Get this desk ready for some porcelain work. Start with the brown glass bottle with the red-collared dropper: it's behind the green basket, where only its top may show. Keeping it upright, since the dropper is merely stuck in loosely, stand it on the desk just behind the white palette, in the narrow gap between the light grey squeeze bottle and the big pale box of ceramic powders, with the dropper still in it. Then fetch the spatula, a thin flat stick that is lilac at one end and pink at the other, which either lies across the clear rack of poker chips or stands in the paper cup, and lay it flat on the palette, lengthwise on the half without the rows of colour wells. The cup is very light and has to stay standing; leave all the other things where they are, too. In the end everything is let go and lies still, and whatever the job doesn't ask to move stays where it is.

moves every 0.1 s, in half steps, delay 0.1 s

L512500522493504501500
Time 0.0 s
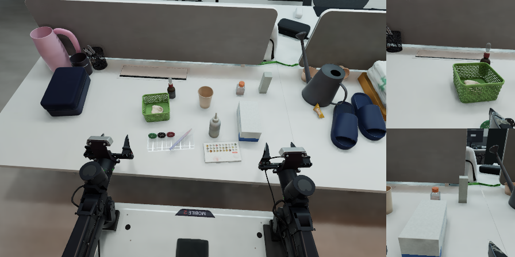C556 R578673351498499600600499502088 L431676361508505600600497493088

L523502544487506504500
L534488564487508506500
L535474574490508507500
L544478593483510508500
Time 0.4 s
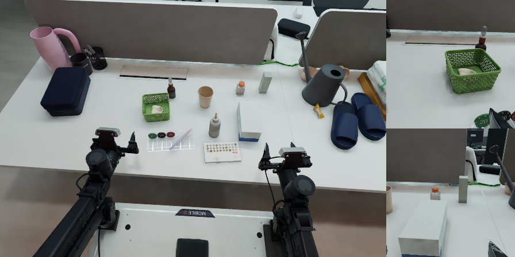C556 R578673351498499600600499502088 L437678371513519597599499487088

L553484609475512509500
L561490621471516510492
L563498624467516511492
L566506621463518512489
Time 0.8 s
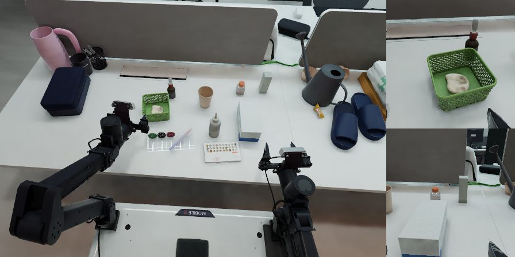C556 R578673351498499600600499502088 L448676394520538590598502478081

L565508619460518512493
L562510611461518511488
L557512602463518512491
L552514588466516510488
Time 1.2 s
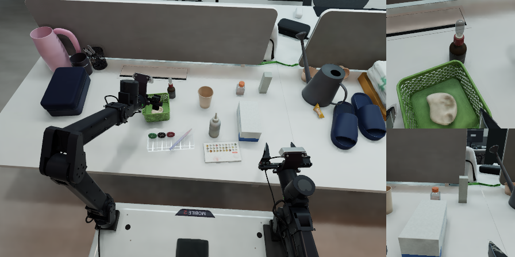C556 R578673351498499600600499502088 L460677418526560576594502467067

L546512577468514510492
L534508553475510509493
L525506534481508506500
L512504513489506502500
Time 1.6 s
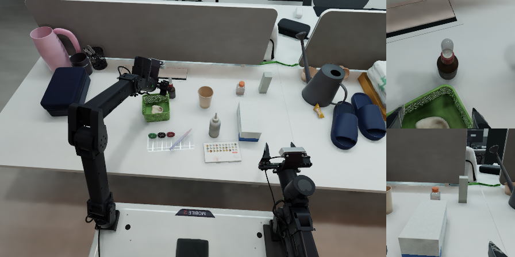C556 R578673351498499600600499502088 L467679431528572563592500460057

L504500502
L500498497
L500494500
L500494500
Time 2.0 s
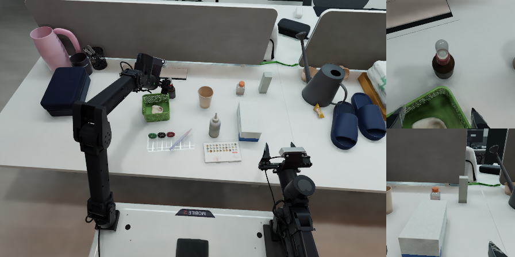C556 R578673351498499600600499502088 L468680430528574561591499459057

L500494500
L500494500
L500496500
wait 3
L506518516499500501500
L511536530497498503500
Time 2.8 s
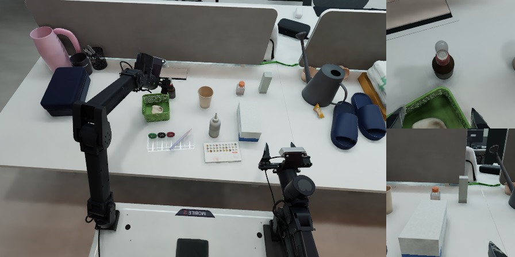C556 R578673351498499600600499502088 L468680431528573562591499459057

L518564546493498504500
L523580555491498505500
L521578553493500504500
L520574549493498504500
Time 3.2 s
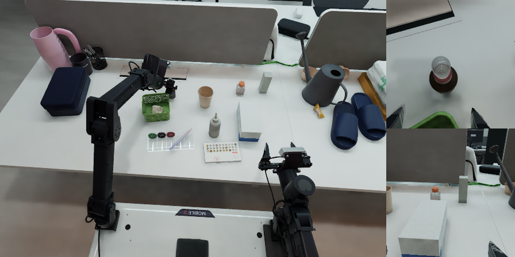C556 R578673351498499600600499502088 L472695442527577558591500459057

L516558542
L515550532
L513538526
L510532523
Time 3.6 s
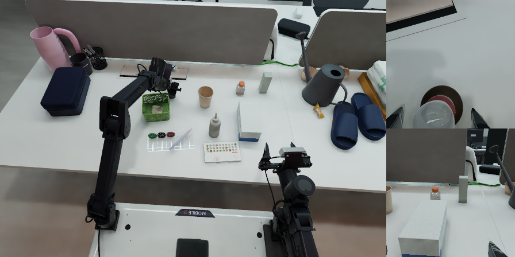C556 R578673351498499600600499502088 L475703449526578557591500459057

L505520512
L503510503
hold
hold
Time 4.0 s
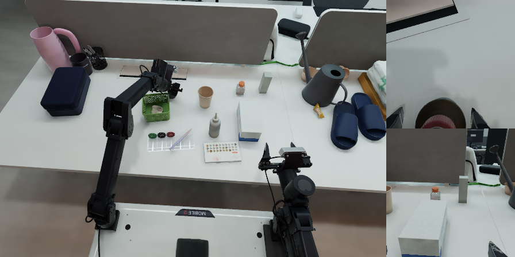C556 R578673351498499600600499502088 L476705450526578557591500459057

L500506500
L499506499
L500504500
hold
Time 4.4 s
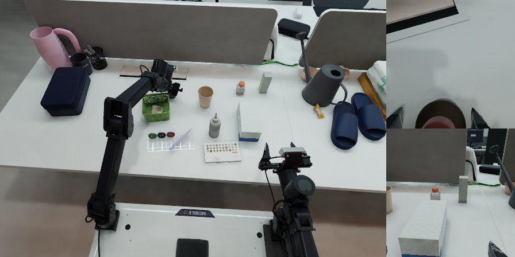C556 R578673351498499600600499502088 L476705450526578557591500459057

hold
hold
hold
hold
L500500500500500500472
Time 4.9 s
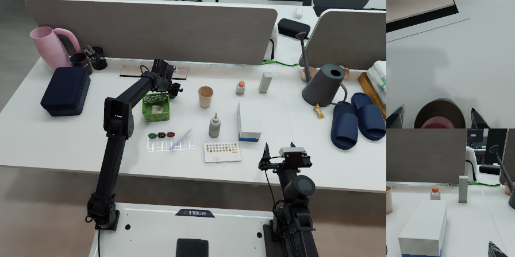C556 R578673351498499600600499502088 L476705450525578557591500459057

L500500500500500500472
L500500500500500500484
L500500500500500500491
L500500500500500500491
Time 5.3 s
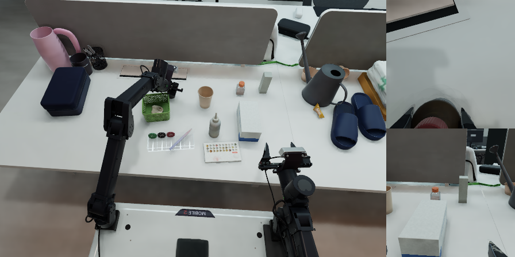C556 R578673351498499600600499502088 L476705450525578557591500459039

L499500499500500500491
hold
hold
hold
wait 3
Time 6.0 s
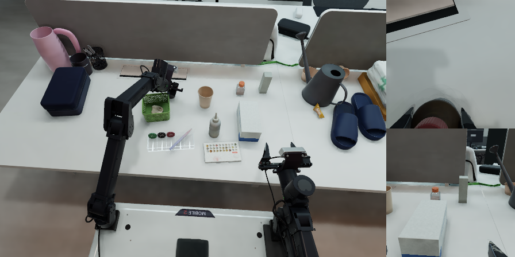C556 R578673351498499600600499502088 L476705450526578557591500459039

L499472499501500499490
L499442499504500499490
L500412500507502496490
L502386509514500495490
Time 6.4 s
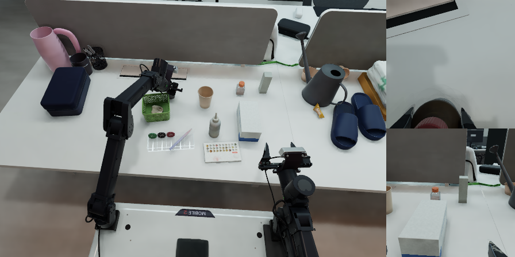C556 R578673351498499600600499502088 L475701448525579556591500459039

L504378507516500494490
L501388504513500494490
L523402487512500495490
L547412471512500495490
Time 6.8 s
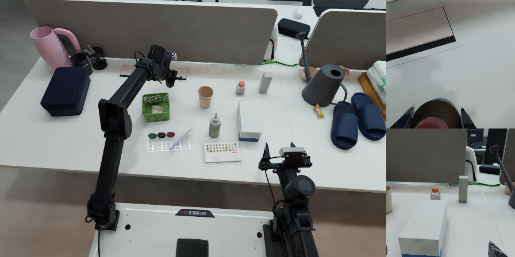C556 R578673351498499600600499502088 L476682449527574562592500460039

L591444445509502495490
L620474427506502495490
L631490422507500496490
L625490427509498495490
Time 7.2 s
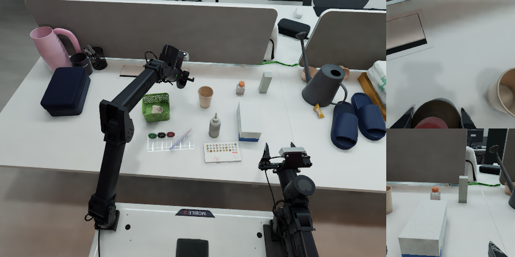C556 R578673351498499600600499502088 L499679433528574562591501458039

L619482432512496495490
L618480434510494493490
L618484431509494495490
L621490428507494496490
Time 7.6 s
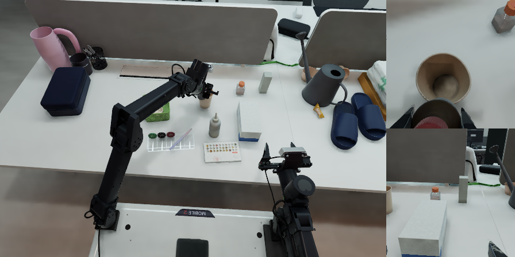C556 R578673351498499600600499502088 L519679420529571564591501458039

L614498424506492497490
L608504416501490499490
L578504405497480500490
L552504399493472501490
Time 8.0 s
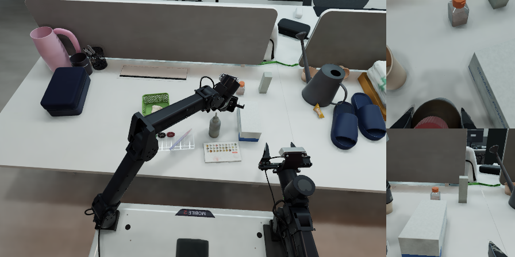C556 R578673351498499600600499502088 L540680402526571565592501461039

L517504406490466504490
L496506415487466504490
L482506438490470504490
L482502457494476503490
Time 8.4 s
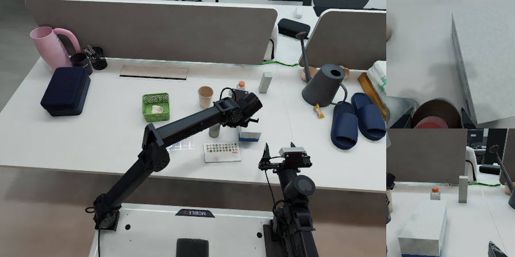C556 R578673351498499600600499502088 L542682383512578561598501479039

L488498481500484503490
L494496497504492502490
L495494507506496500490
L497494508506496500490
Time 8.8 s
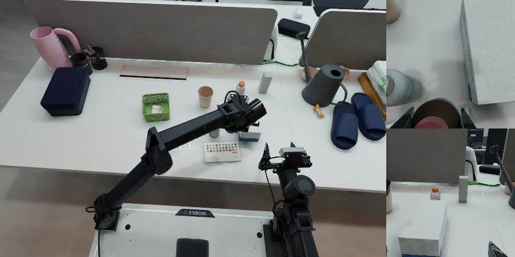C556 R578673351498499600600499502088 L542683381509579560598503482039

L498486507506496497490
L498484507506496497490
L498490504
L500492503
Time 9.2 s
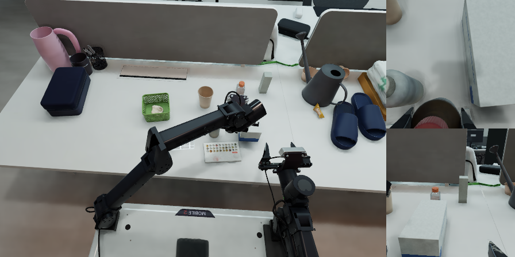C556 R578673351498499600600499502088 L541682382508578562599502484039

L500492503
L500494500
hold
hold
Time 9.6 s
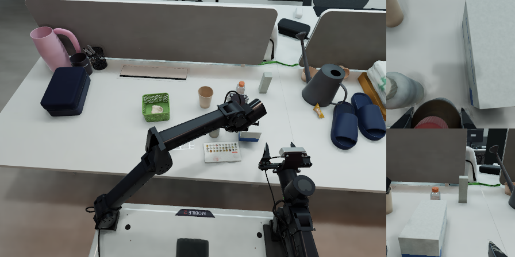C556 R578673351498499600600499502088 L541681382509577563599502484039

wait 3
L504522510
L508544517
L511564527500502500490
L514576533
L514576528
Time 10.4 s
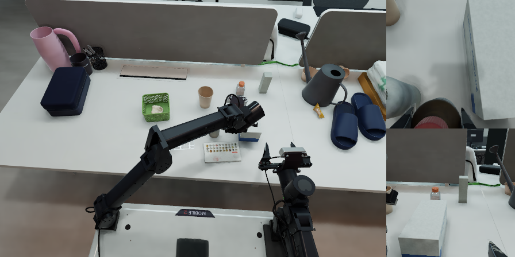C556 R578673351498499600600499502088 L542692387508577564599502485039

L513572518
L511558509
L508550506
L505546506
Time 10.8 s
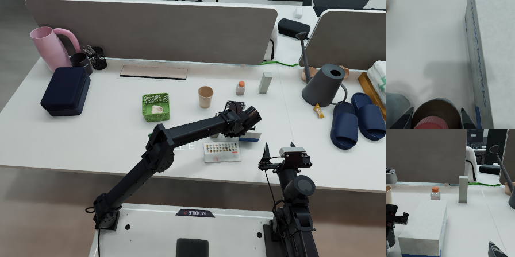C556 R578673351498499600600499502088 L543700389508577564599502485039

L506544503
L506530500
L504522499
L503516500
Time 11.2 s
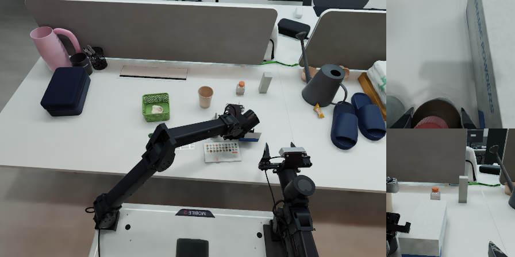C556 R578673351498499600600499502088 L543703389508576564599502485039

L503514500
L503514500
L504514499
L503512500
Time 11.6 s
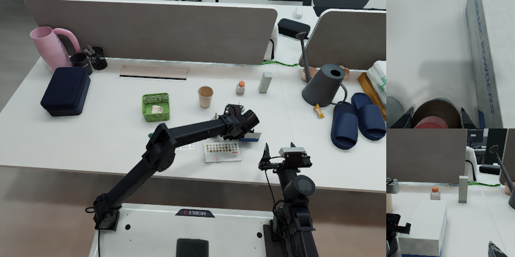C556 R578673351498499600600499502088 L543705389509577563599502484039

L503506500
hold
hold
hold
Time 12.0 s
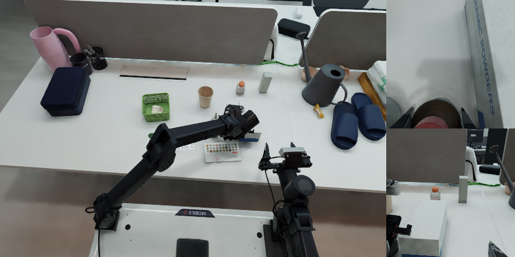C556 R578673351498499600600499502088 L544705389509577563599502484039

hold
L499502499499502501514
L499502499499502501509
L499502499499500501505
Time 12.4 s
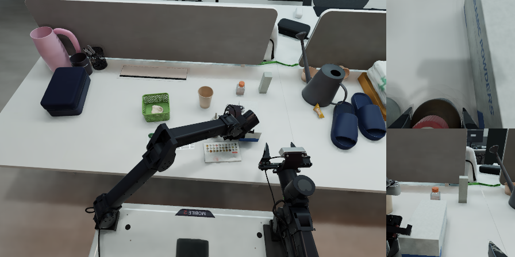C556 R578673351498499600600499502088 L544705389509577563599502483048

hold
hold
hold
L498478483
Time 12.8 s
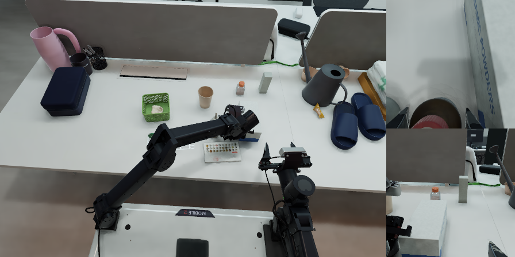C556 R578673351498499600600499502088 L544705389509578562599502483048

L495456467
L491426451
L490404450
L450414456492508510500
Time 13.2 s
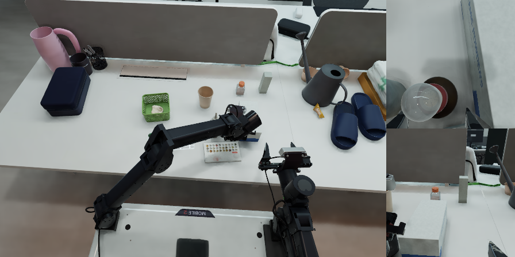C556 R578673351498499600600499502088 L542693380510579561598503481048

L412432466481518520500
L373464482470530530495
L356492496464536535495
L356508498461540538492
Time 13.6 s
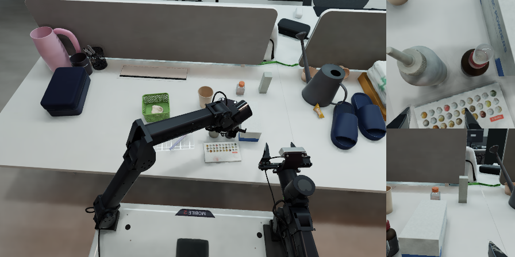C556 R578673351498499600600499502088 L519686378503590544592514464042

L366508495463540536495
L384506489467538532493
L397504491470534527495
L423504492476526521495
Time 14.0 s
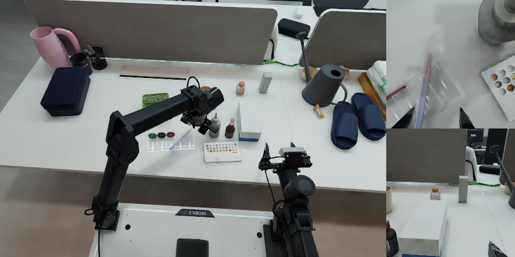C556 R578673351498499600600499502088 L500687378494596527581521445035

L441502491482520516500
L472500490488512508500
L488496492494506503500
L497496494
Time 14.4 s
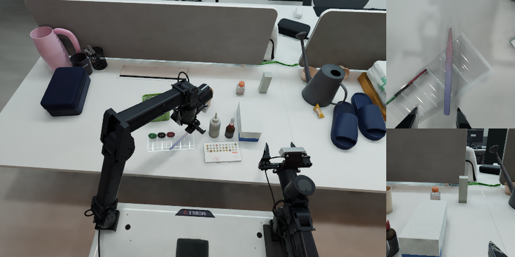C556 R578673351498499600600499502088 L492688378489597520575522437033

L499496496
L499496496
L499496496
L499498496
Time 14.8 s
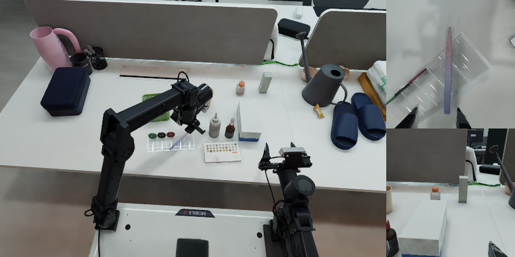C556 R578673351498499600600499502088 L492687378490597520575521437033

hold
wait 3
L496524501497500503500
L494550503494500505500
L493572507490500507500
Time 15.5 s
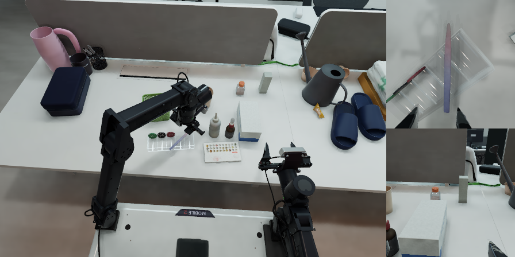C556 R578673351498499600600499502088 L491691377488598518574521436033

L492586510488500508500
L492580510490500507500
L492568510496500504500
L495552510
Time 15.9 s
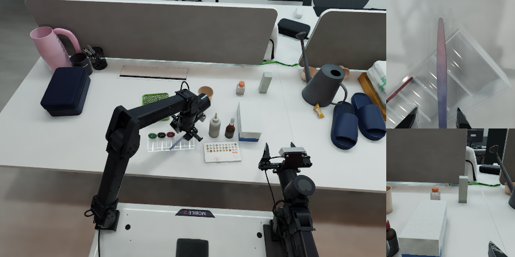C556 R578673351498499600600499502088 L489705378484598512573520435032

L497544511
L500528508
L500514506
L498508504
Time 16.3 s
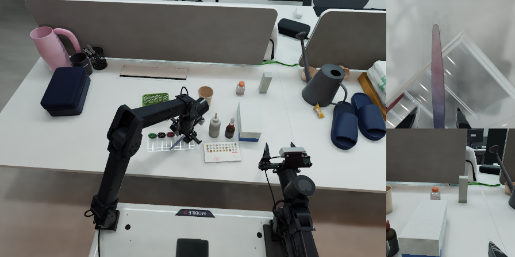C556 R578673351498499600600499502088 L489709379484598512573520435032

L497506503
L499506501
L499506501
L499506501
L499504501
hold
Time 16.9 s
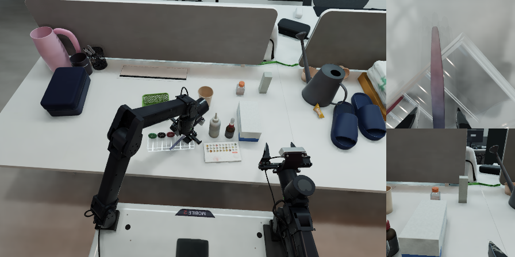C556 R578673351498499600600499502088 L489710379484598512573520435032

hold
hold
L499500501500500500468
L499500501500500500468
L500500500500500500482
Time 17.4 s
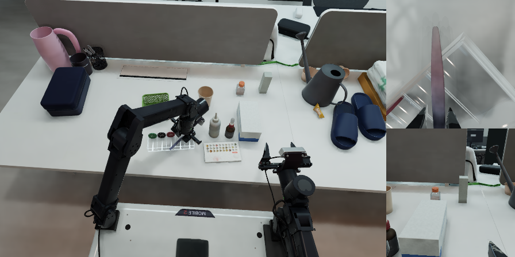C556 R578673351498499600600499502088 L489710379484598512573520435009

L500500500500500500492
L500500500500500500492
L500500500500500500492
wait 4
L499476499
L496452496
L490424474500504500492
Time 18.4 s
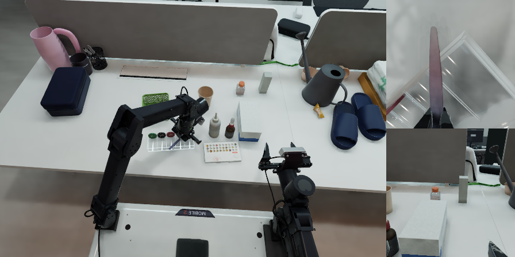C556 R578673351498499600600499502088 L488708379483598512573520435009

L484406452500506500492
L534434434500528500492
L582474426500548500492
L619504432497562500492
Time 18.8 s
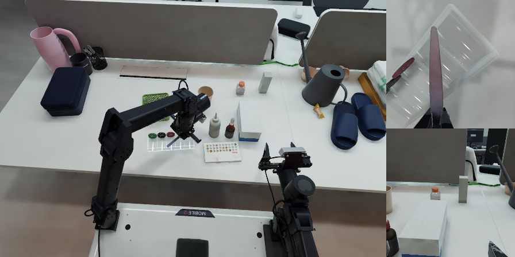C556 R578673351498499600600499502088 L494696368485598515562521424009

L628510451499564499492
L622512471499560499492
L614510477500556500492
L598508486499550501492
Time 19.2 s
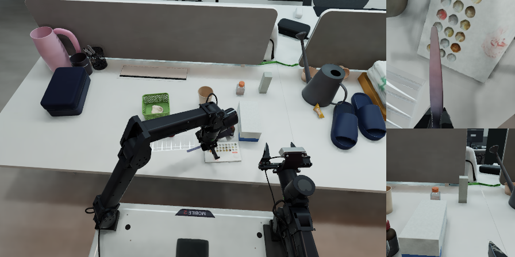C556 R578673351498499600600499502088 L518698362493598519529521407009

L584508491499544501492
L561506496499534501492
L547502495497528500492
L524500494497516500492
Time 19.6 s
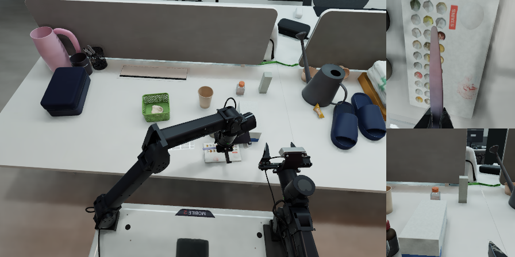C556 R578673351498499600600499502088 L531700362497598521507521402009

L510498493497508500492
L503496494
L503496494
L503498494
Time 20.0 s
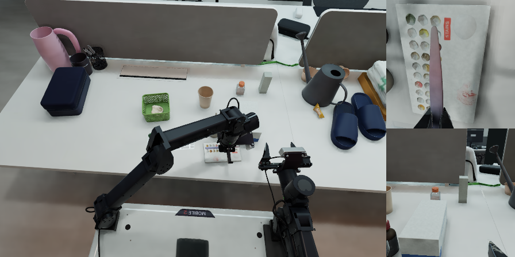C556 R578673351498499600600499502088 L532700362497598521504521402009

L503498494
L502498496
L502498496
hold
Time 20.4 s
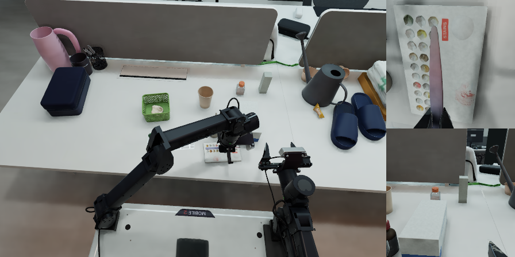C556 R578673351498499600600499502088 L533700361498598520504520402009

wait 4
L503520497
L506544495500498500492
L510552496
L510546499
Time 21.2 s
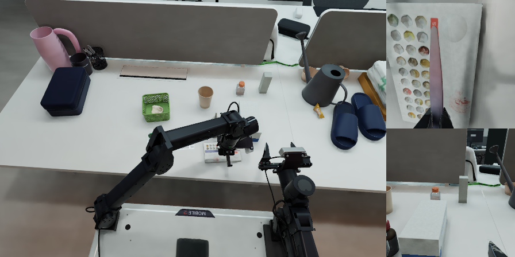C556 R578673351498499600600499502088 L533707360496598519503519402009

L508534503
L506526503
L507512505
L504502504
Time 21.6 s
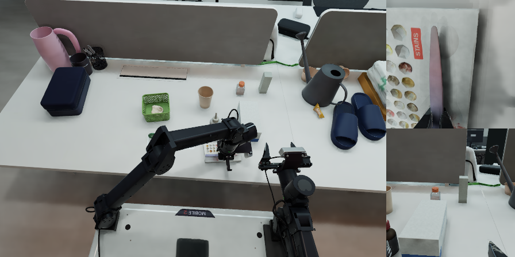C556 R578673351498499600600499502088 L533713359496598519503519402009

L503498503
L503498503
L503498503
L503496503
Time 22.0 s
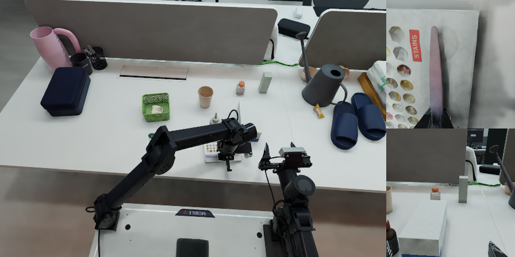C556 R578673351498499600600499502088 L533713360497598519503519402009

L503496503
hold
hold
hold
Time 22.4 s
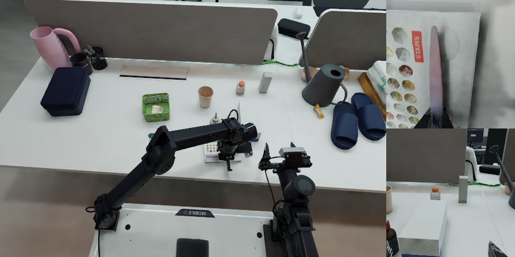C556 R578673351498499600600499502088 L533713360497598519504519402009

hold
L499500501500498500518
L499500501500498500518
L500500500500500500514
hold
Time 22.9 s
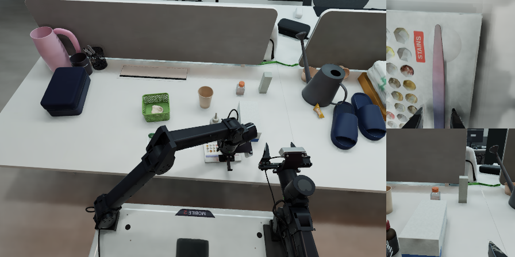C556 R578673351498499600600499502088 L533713360497598519504519402026

hold
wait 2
L499478499
L499454496
L485430487503500494507
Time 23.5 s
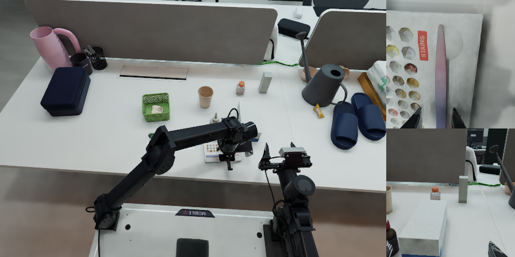C556 R578673351498499600600499502088 L534709360498598520505520402026

L472416475505500490507
L466414469509500486511
L468420470511500482508
L469438474511500485510
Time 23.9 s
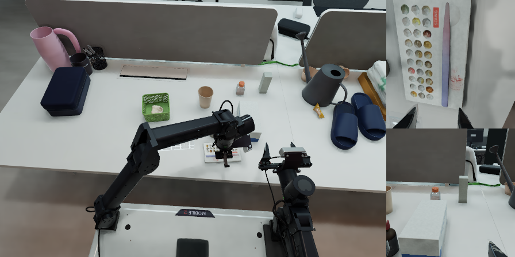C556 R578673351498499600600499502088 L527691354507597525506524403040

L474446480509498486507
L486472488506498492500
L496494496
L501508499
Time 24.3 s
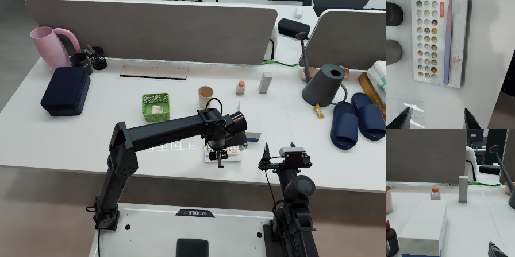C556 R578673351498499600600499502088 L524684352513595528508527404045

L500506500
L500506500
L500506500
L501506499
L501504499
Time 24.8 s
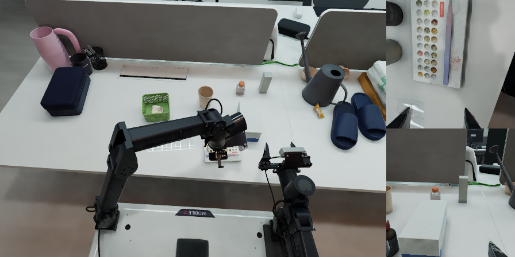C556 R578673351498499600600499502088 L524685352512595528508527404045

hold
hold
hold
hold
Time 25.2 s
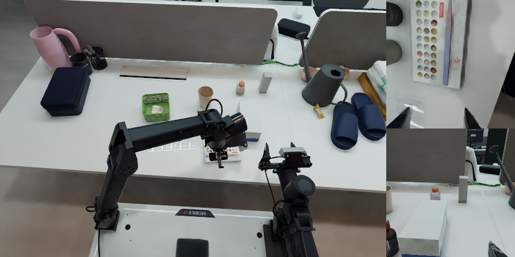C556 R578673351498499600600499502088 L524685352512595528508527404045

hold
hold
hold
hold
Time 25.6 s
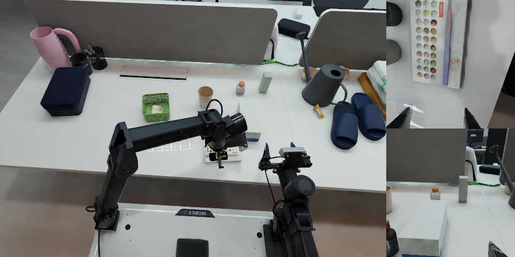C556 R578673351498499600600499502088 L524685352512595528508527404045

hold
hold
hold
hold
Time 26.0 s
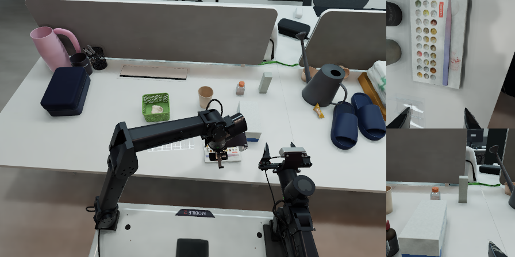C556 R578673351498499600600499502088 L524685352512595528508527404045

done
